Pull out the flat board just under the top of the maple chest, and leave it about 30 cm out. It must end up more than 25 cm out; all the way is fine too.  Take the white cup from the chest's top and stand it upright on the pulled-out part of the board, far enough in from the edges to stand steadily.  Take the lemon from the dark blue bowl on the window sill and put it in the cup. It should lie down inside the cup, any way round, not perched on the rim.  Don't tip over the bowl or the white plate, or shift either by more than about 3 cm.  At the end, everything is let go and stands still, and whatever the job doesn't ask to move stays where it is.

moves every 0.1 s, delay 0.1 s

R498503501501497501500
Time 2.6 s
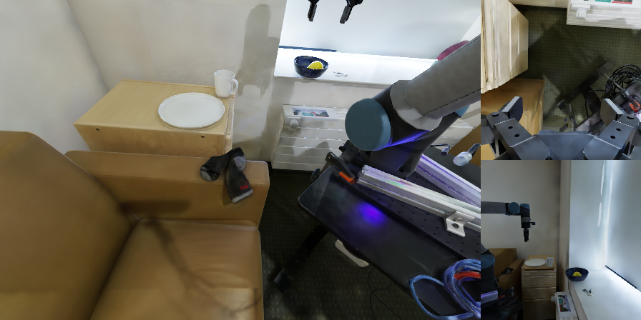C546 R561527415500600502600500502085

R495505503501494501500
R488513506503487503500
R483519508504481504500
R477528512506473506500
R474532514507468507500
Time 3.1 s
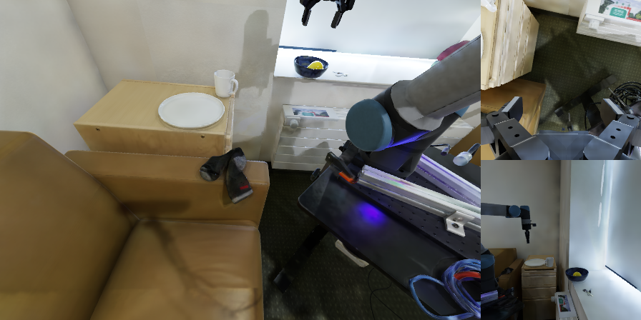C546 R555532418494600507597504525085

R471536514507465508500
R470536513507465508500
R470536514507466508500
R470536514508465508500
R471536514507465507500
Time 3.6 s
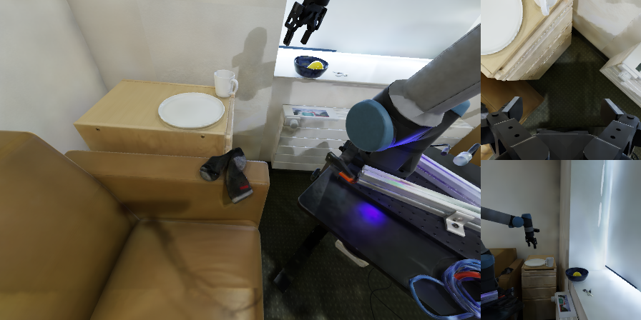C546 R541547426475596512568509573085

R471536513507465507500
R472536514507466507500
R472536513507466508500
R476532512506470507500
R479528509505474506500
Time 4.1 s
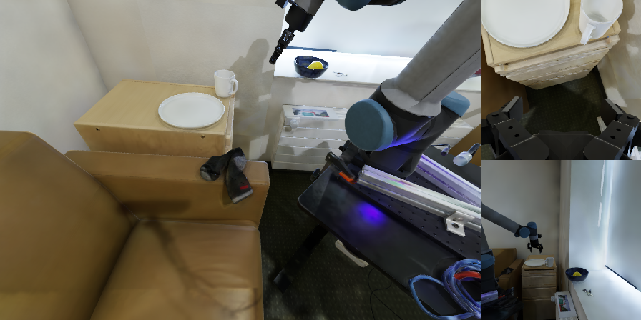C546 R528562433459591505519503598085

R487520506504483504500
R491514504502489502500
R497506501501495501500
R499504499
R500502498
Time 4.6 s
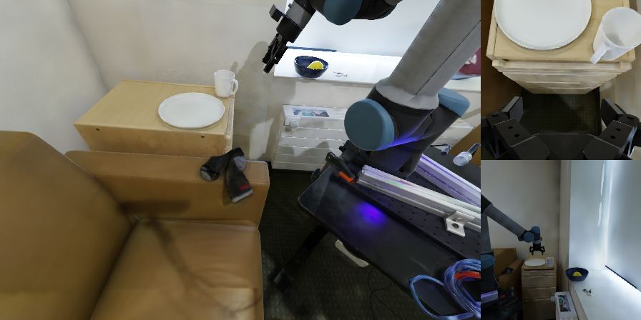C546 R524567435454589501502499600085

R500502498
R501502498
R501502498
R500501499
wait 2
R497506498499500498500
R494510497499500496500
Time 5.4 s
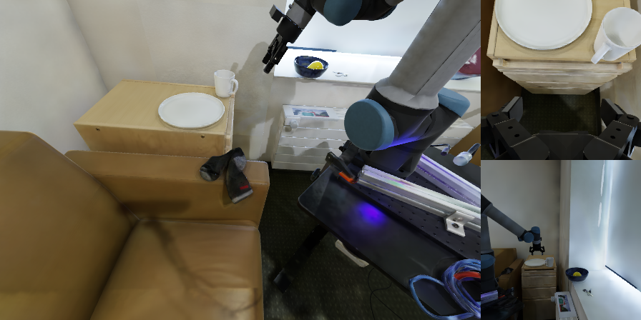C546 R524567434455589501502500600085

R485523494500500492500
R478532492500500489500
R470543489500500485500
R468546489500500484500
R466548489500500483500
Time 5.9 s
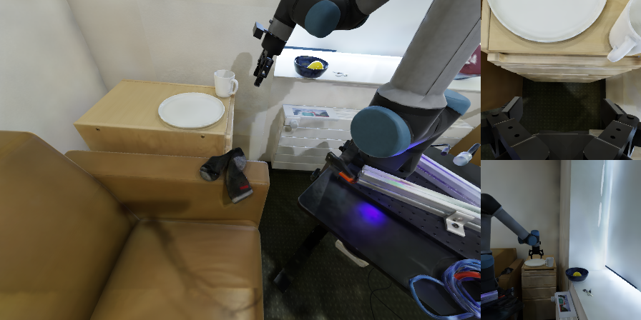C546 R514583430472596500502500600085

R466549489500500483500
R466548489500500483500
R466549488500500483500
R473545492500500488500
R480542495500500492500
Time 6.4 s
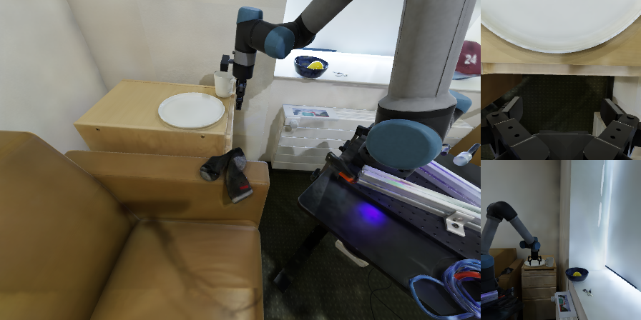C546 R500603425496600500502500600085

R490534499
R493529500
R496522501
R497518500
R498512501
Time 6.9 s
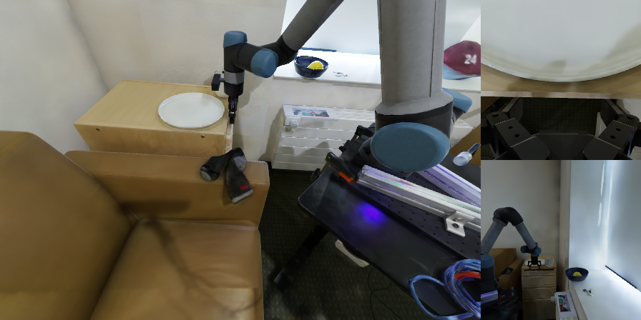C546 R496618424500600500502500600085

R498508501
R499506501
R499506501
R499506501
R499506500
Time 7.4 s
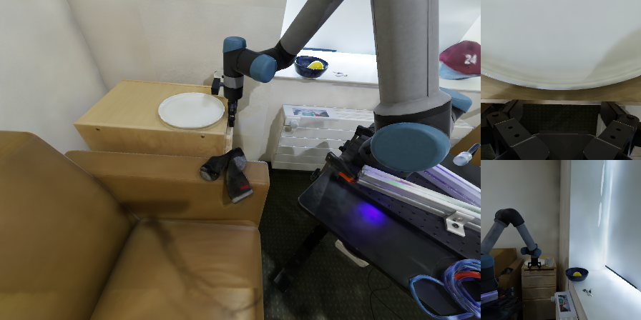C546 R496621424500600500502500600085

R502504500
R505503500
R514502500
R520501500
R526501499
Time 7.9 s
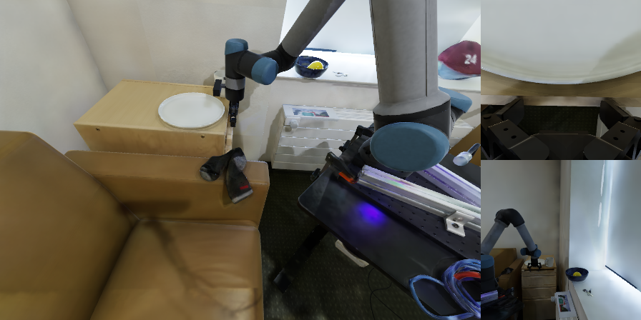C546 R500622424500600500502500600085

R527500500
R523498500
R517496501
R510492500
R507490501
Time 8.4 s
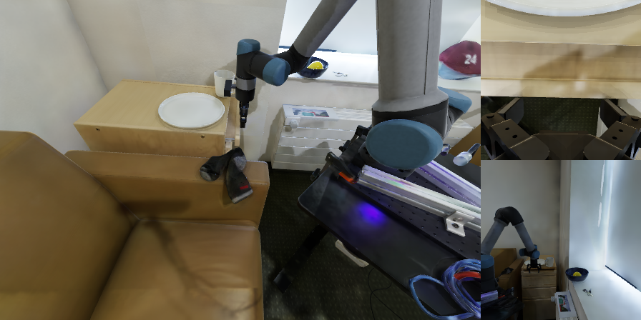C546 R508621424500600500502500600085

R499492501
R492496502
R482499502
R476500502
R473502501
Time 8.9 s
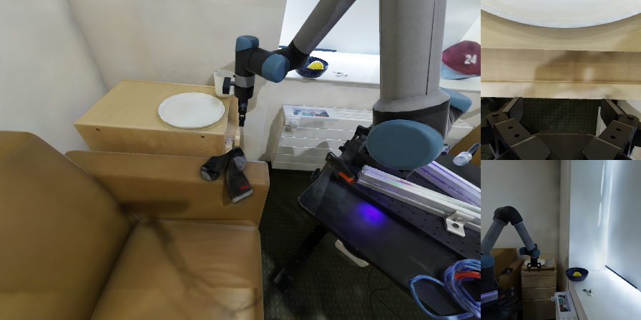C546 R504619424500600500502500600085

R475502501
R482502501
R488501501
R494503501
R497504501
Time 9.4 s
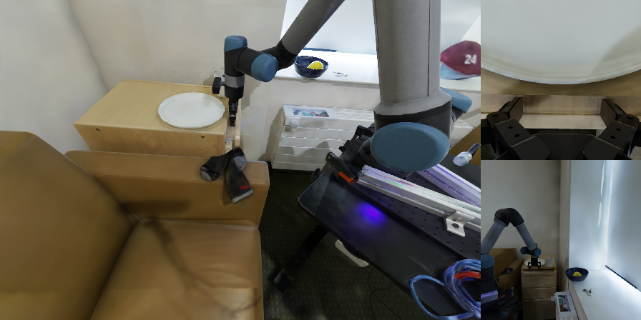C546 R496620424500600500502500600085

R499505501
R499505501
R499505501
R499505501
R499503501
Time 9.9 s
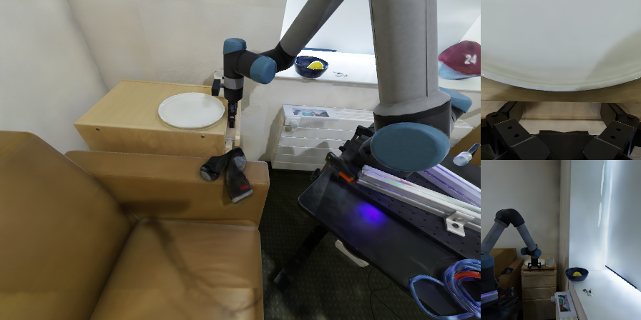C546 R496621424500600500502500600085

R499503500
R500502500
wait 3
R503501500
R506501500
R514501500
R521500500
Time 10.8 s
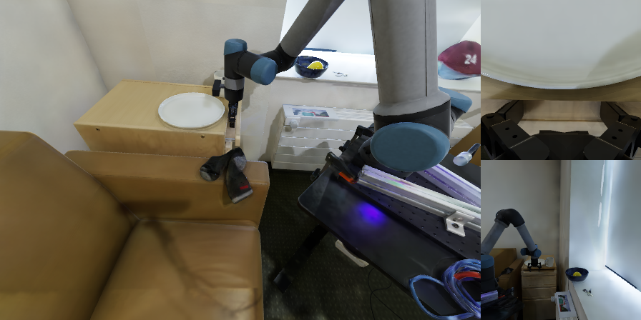C546 R498622424500600500502500600085

R532500499
R538500499
R547500499
R552500500
R555500500
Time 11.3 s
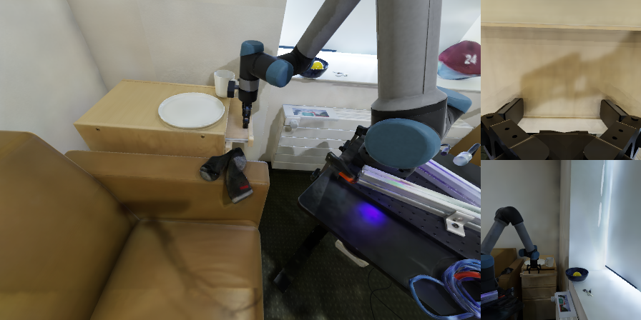C546 R515622424500600500502500600085

R556500499
R555500499
R556500499
R555500499
R555499499
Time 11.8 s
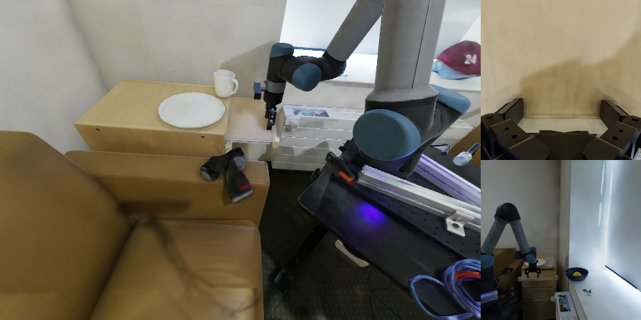C546 R540622423500600500502500600085

R550499499
R546500500
R536500500
R530500500
R519499500
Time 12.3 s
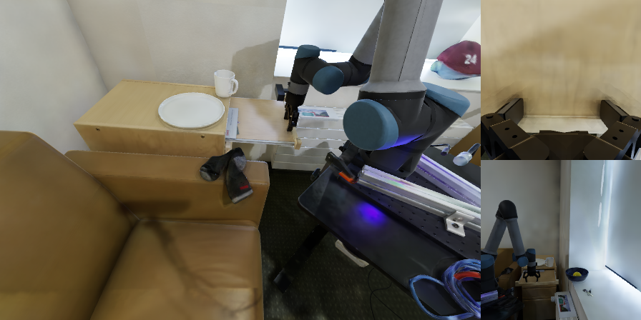C546 R559622423500600500502500600085

R514500500
R506500500
R504500500
hold
hold
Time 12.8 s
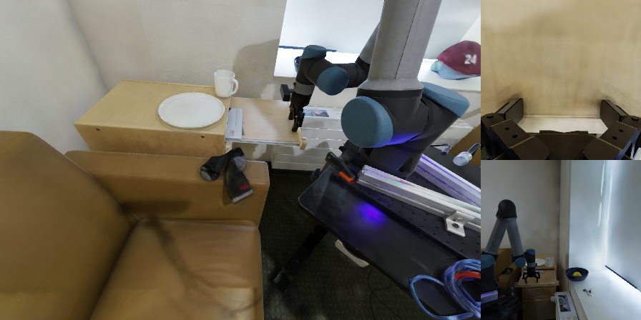C546 R562622423500600500502500600085

R501494500
R501489500
R498477503500500500460
R494469507500500500460
R480463519500500500460
R468464529499500500475
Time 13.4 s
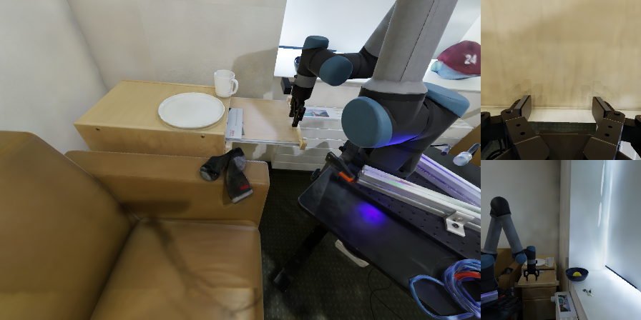C546 R560612425500600499502501600052

R458465537499500500491
R456465538498500500500
R455465539
R455465539498500501500
R455466538
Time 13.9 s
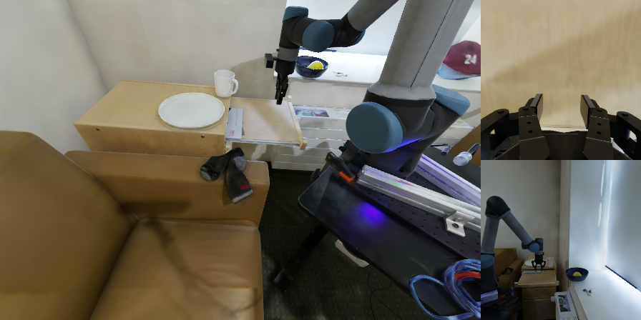C546 R540596441500600496502504600042

R454466538498500500500
R454466538
R455467538498500500500
R455468537498500500500
R454471536
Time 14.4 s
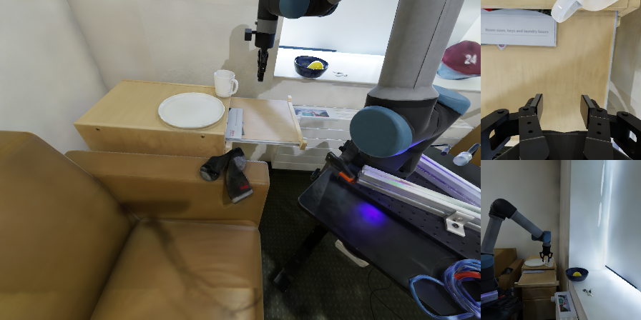C546 R520581459500600493502507600042

R453476534498500500500
R452480532
R451487529
R449491528
R452498524
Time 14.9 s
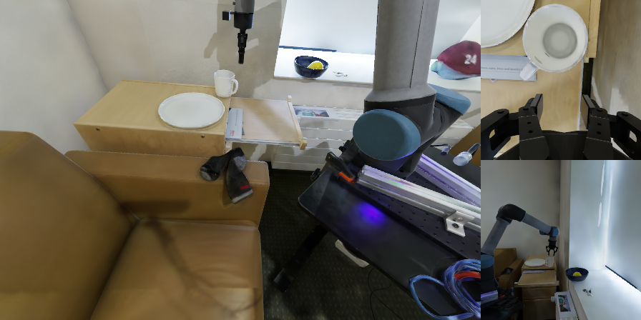C546 R498572473500600491502509600042

R456501520
R469502513
R478502509
R490501504
R495501501
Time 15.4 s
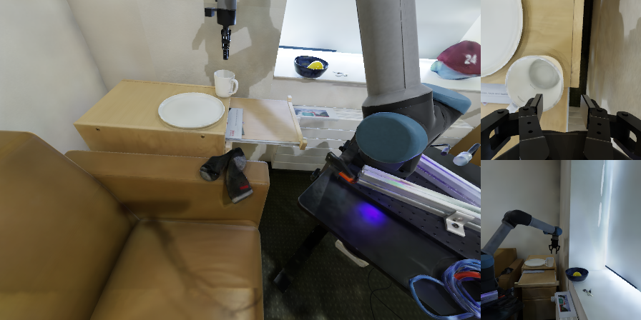C546 R485573479500600491502509600042

hold
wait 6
R500506500
R500512499
R501526497
R502535495
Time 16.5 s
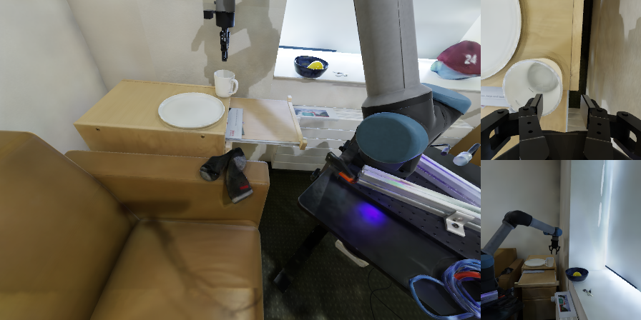C546 R484576479500600492502508600042

R502537495
R501533496
R500526497
R501522497
R501513497499500500460
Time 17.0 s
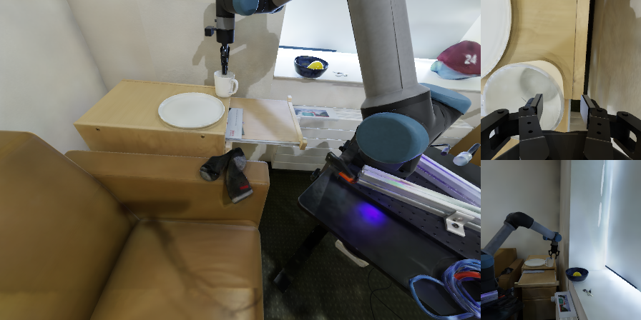C546 R485590477500600492502508600042

R501507498499500500460
R501503499499500500461
R501502499500500500476
R501502500500500500491
R502502500500500499493
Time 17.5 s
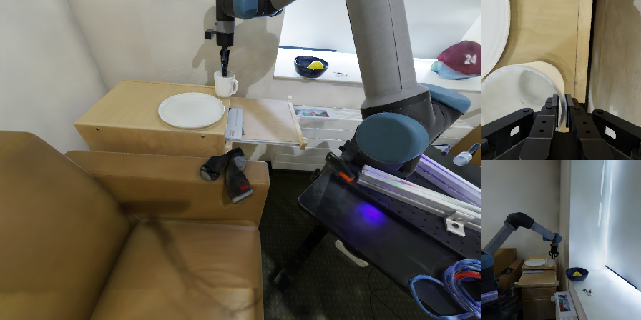C546 R485591477499600491502509600007

R502502500499500499493
R502502500499500500493
R501502500
R501502500
R502502500
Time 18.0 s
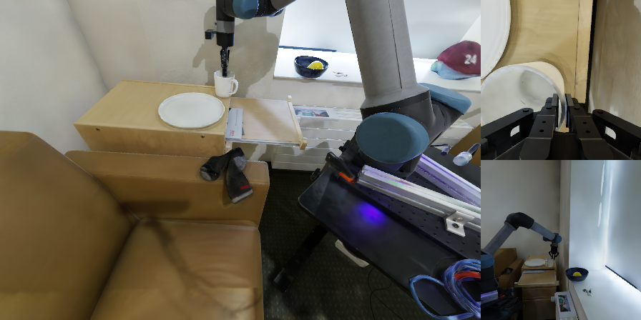C546 R484591477499600491502509600007

R502502500
R502502500
R502502500
R502502500
R502502500
R502502500
R502502500
R502502500
R502502500
R502496500
R503490500
R511484498
R518480498
R536484496
R548490494
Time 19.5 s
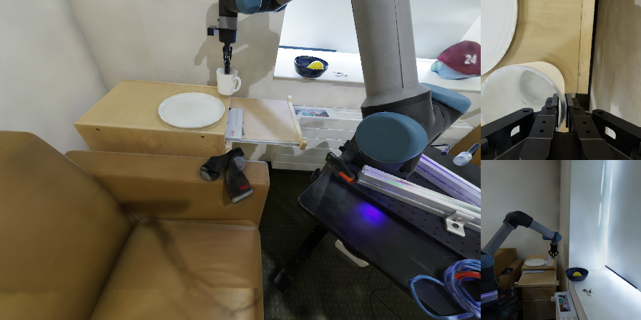C546 R489587476500599490502510599007

R558496491
R559498490
R560501489
R560503488
R559505487
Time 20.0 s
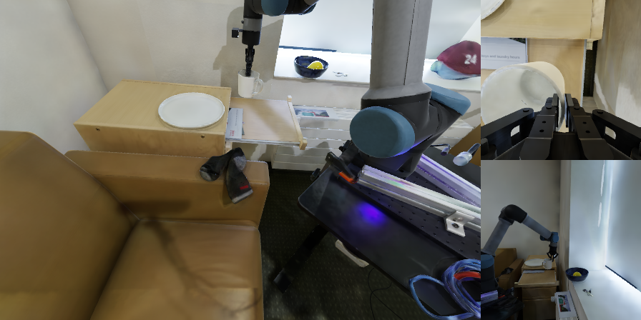C546 R517587470500599490502510599007

R559505487
R554508488
R549509490
R534516494
R521520498
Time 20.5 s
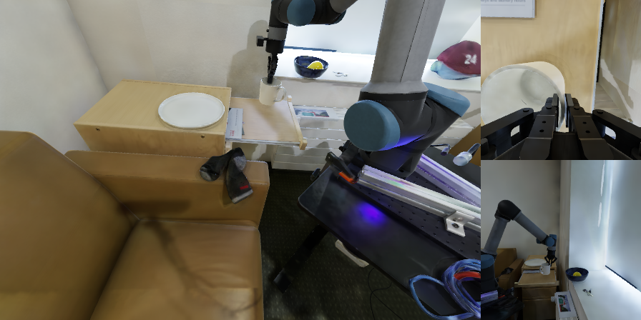C546 R540593465500599490502510599007

R509521500
R506518500
R504513500
R503509500
R502505500
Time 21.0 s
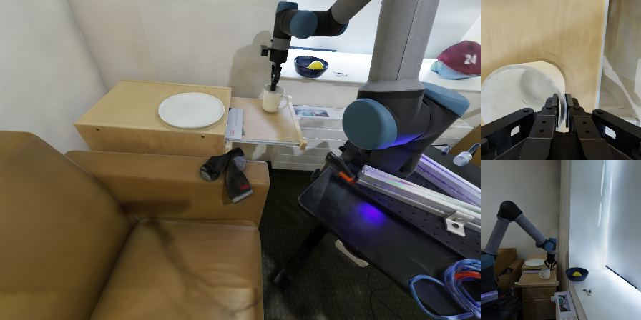C546 R542600465499600490502510600007

R502502500
R502501500
R502501500
R502501500
R502501500
R502501500
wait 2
R501501500500500499523
R501501500500500499523
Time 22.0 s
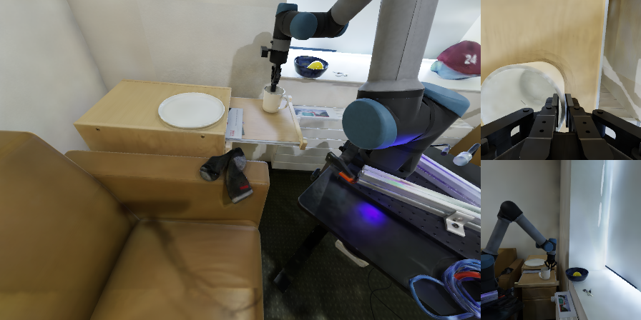C546 R542600465499600491502509600007

R501500500500500500523
R500500500500500500511
hold
hold
hold
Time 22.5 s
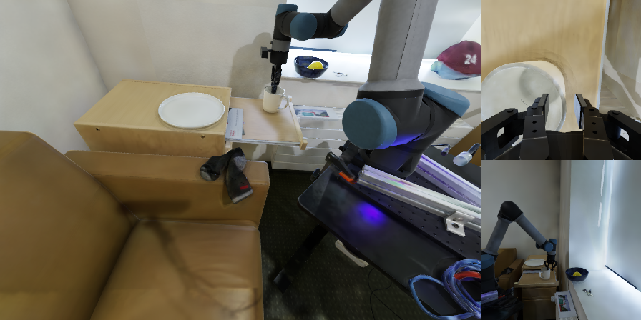C546 R542601465500600490502510600030

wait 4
R499493501
R500487501
R500473502
R500464503
R509461508501500500540
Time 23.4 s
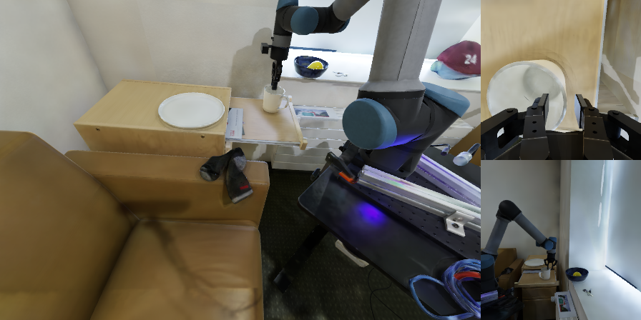C546 R542593465500600490502510599030

R519466512502500499540
R538468519503500498540
R549469524504500497540
R558469528505500497528
R558470529505500497516
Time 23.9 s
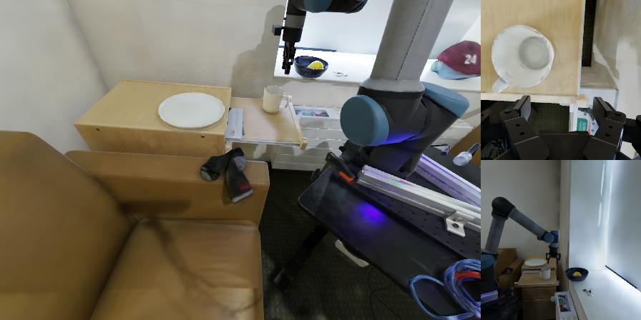C546 R558579473503600495502505600081

R557473532504500497500
R555477536503500496500
R551484542502500496500
R550488546502500496500
R546494551501500496500
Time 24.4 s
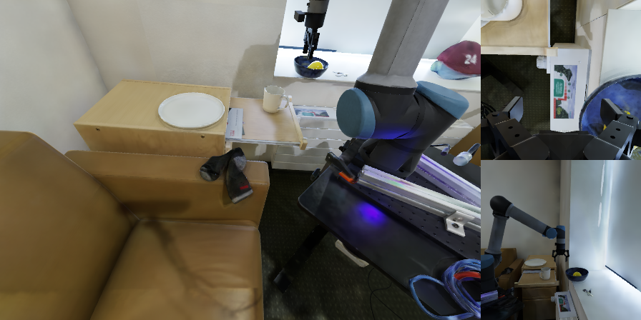C546 R582569491509600500502500600084

R545498553500500496500
R539501549499500497500
R535502543499500498500
R524501530
R516502520500500498500
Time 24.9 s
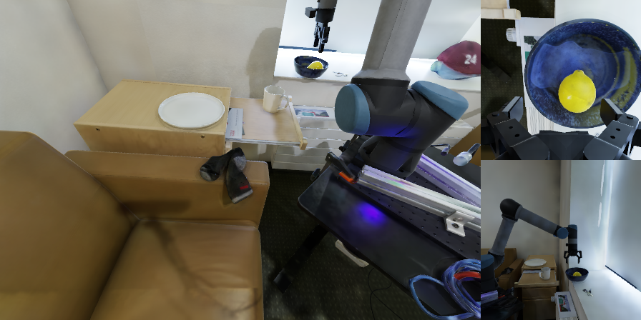C546 R598568512513599500502500600084

R508502508
R504502503
R502502500
R502502500
R502502500
R501502500
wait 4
R501506501
R502511502
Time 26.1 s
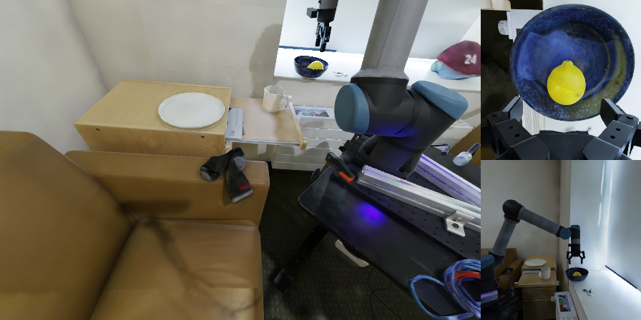C546 R600569514514599500502500600084

R503524505
R504534506500501500500
R504538505
R504535502
R504531500
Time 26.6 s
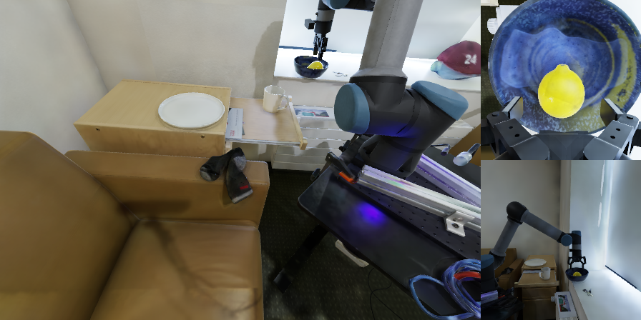C546 R602582516514599500503500600084

R504530499
R504524499
R503519499
R502510499499500500460
R500505499499500500460
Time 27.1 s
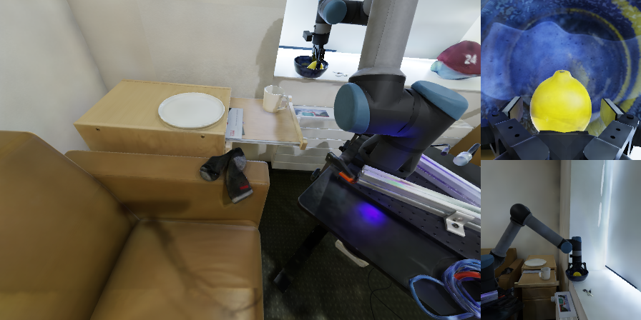C546 R603592516514599500503500600082

R500501499500500500460
R500500500500500500460
R500500499500500500460
R500500499500500500460
R500500499500500500460
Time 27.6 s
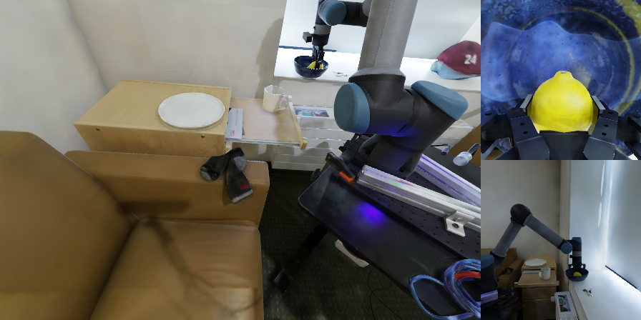C546 R603592516514599500503500600058

hold
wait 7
R500494499
R500488499
R500472500
R500459501
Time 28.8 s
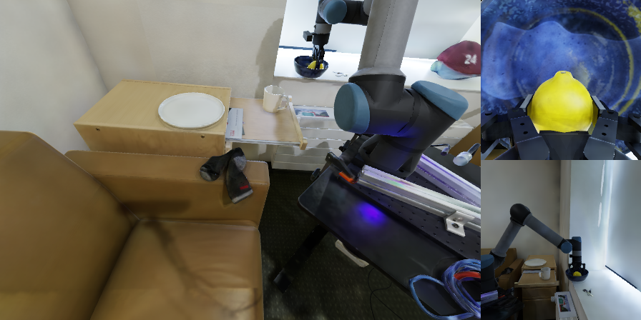C546 R603589515514599499503501600058

R500448502
R500446501
R495455494501500502490
R490465487501500503490
R478480471501500507490
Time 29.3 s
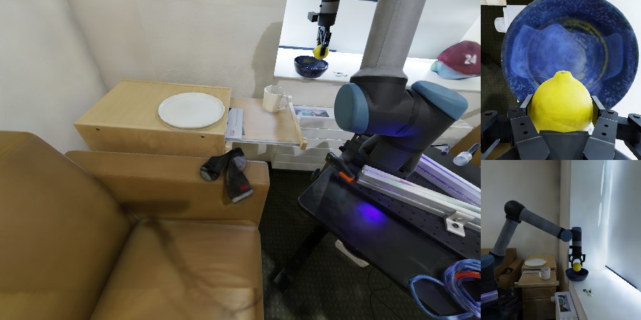C546 R602570513512599499503501600058

R470489459501500509490
R461496447501500511490
R458497444501500511490
R456498443501500512490
R455500444501500513490
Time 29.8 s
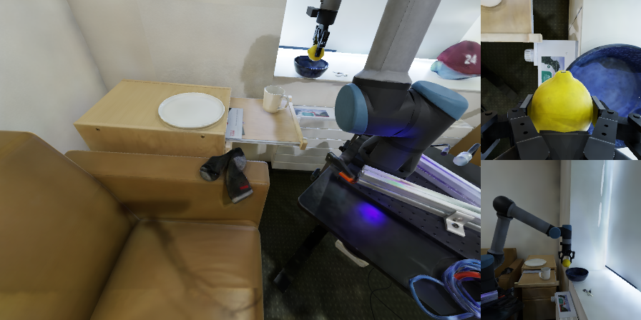C546 R588568494498600499503501600058

R454503446501500513490
R453505446501499513490
R453508447501499513490
R453509448501499513490
R458508455501500511490
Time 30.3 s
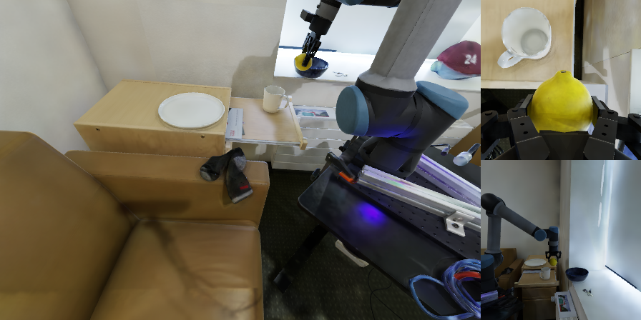C546 R568572469478598500502501600058

R463507461501500510490
R474504474501500507490
R482502482501500505490
R492499492
R496499496
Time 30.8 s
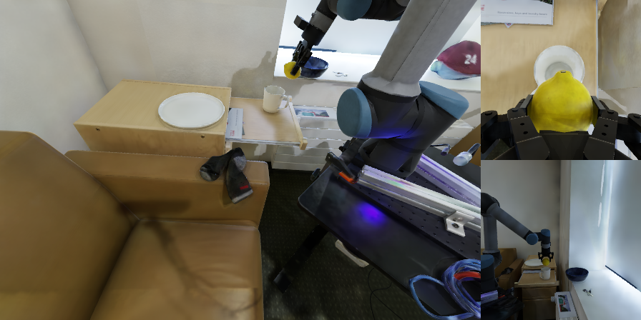C546 R555575455466594501502500600058

R498498499
R498498499
R498498499
R498499499
hold
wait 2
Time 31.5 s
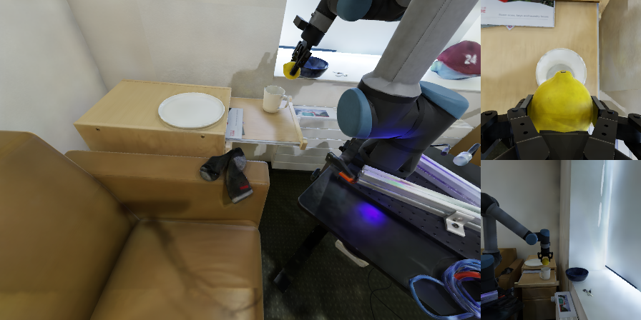C546 R554575454466594501502500600058

hold
R495503500
R489506500
R477514500
R469520501
R469525502
R474526502
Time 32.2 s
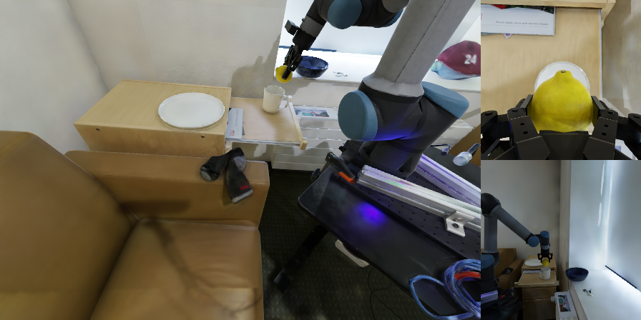C546 R546580454466594501502500600058

R485528502
R494529501
R500525501
R501521500
R501516501
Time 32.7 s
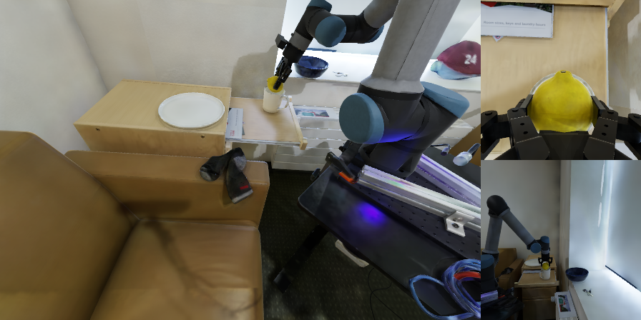C546 R540591455465594501502499600058

R501514500
R501508500
R501505500
R501502500
R501502500
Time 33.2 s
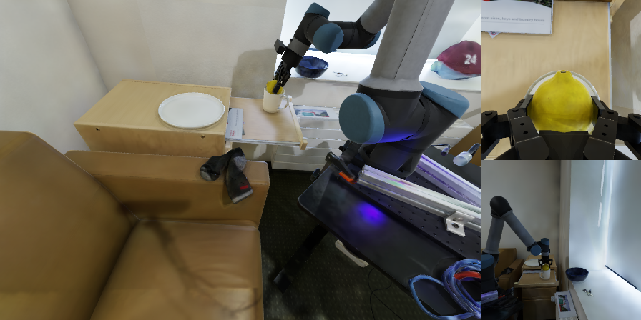C546 R540595455466594501502500600058

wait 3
R501501500500500500515
R501501500500500500515
R501500500500500500515
R500500500500500500508
hold
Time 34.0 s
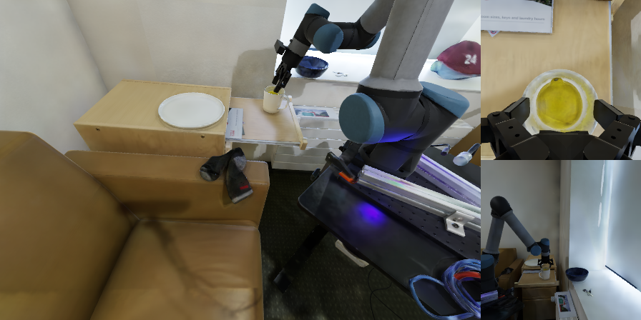C546 R541595454466594501502500600073

hold
hold
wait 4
R501495500
R501491500
R502478501
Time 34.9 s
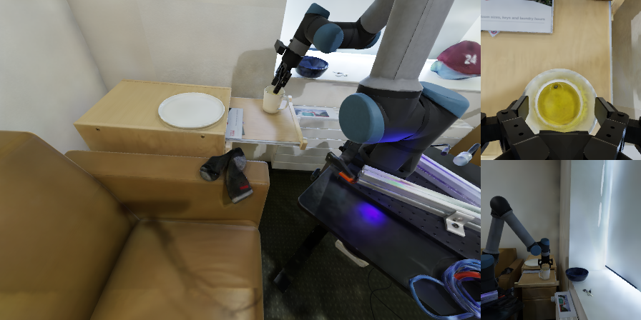C546 R541594454466594501502500600072

R503468502
R510455502500500500513
R515450502500500500513
R518452502501500500511
R517458502
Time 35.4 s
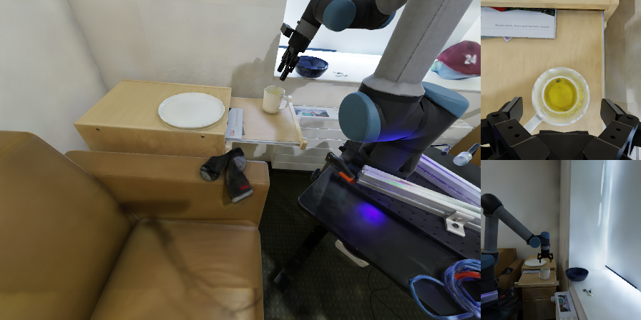C546 R546576454466594500502501600085

R513471502
R509479502
R503490502
R501494502
R500497502
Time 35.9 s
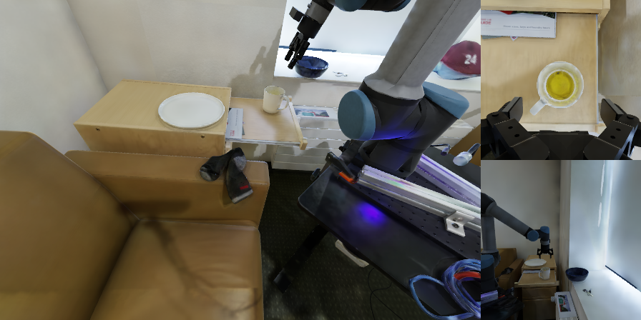C546 R549569454466594500502500600085

R500497502
R500497502
R499498501
hold
hold
hold
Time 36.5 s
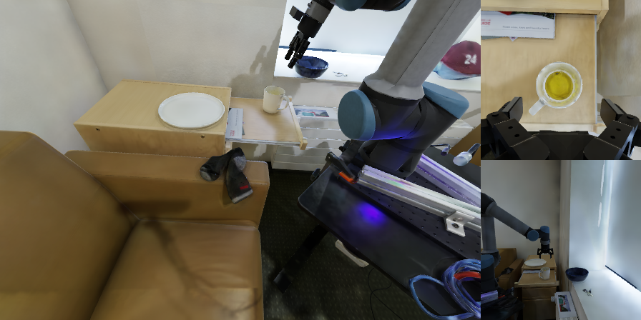C546 R549568454466594501502500600085

hold
hold
hold
hold
hold
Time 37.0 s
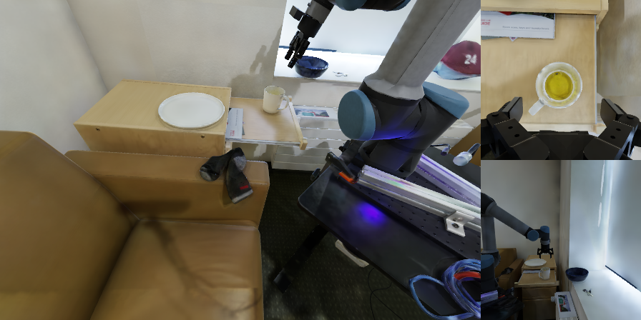C546 R549568454466594501502500600085

hold
hold
hold
hold
hold
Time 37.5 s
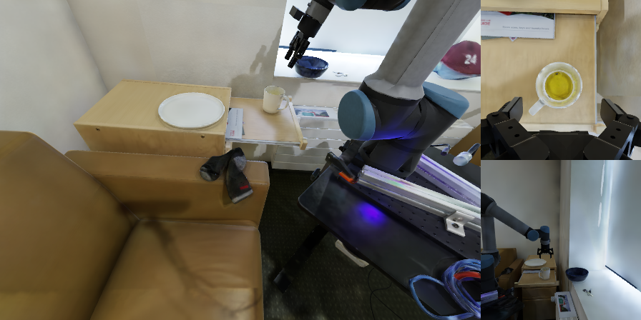C546 R549568454466594501502500600085

done
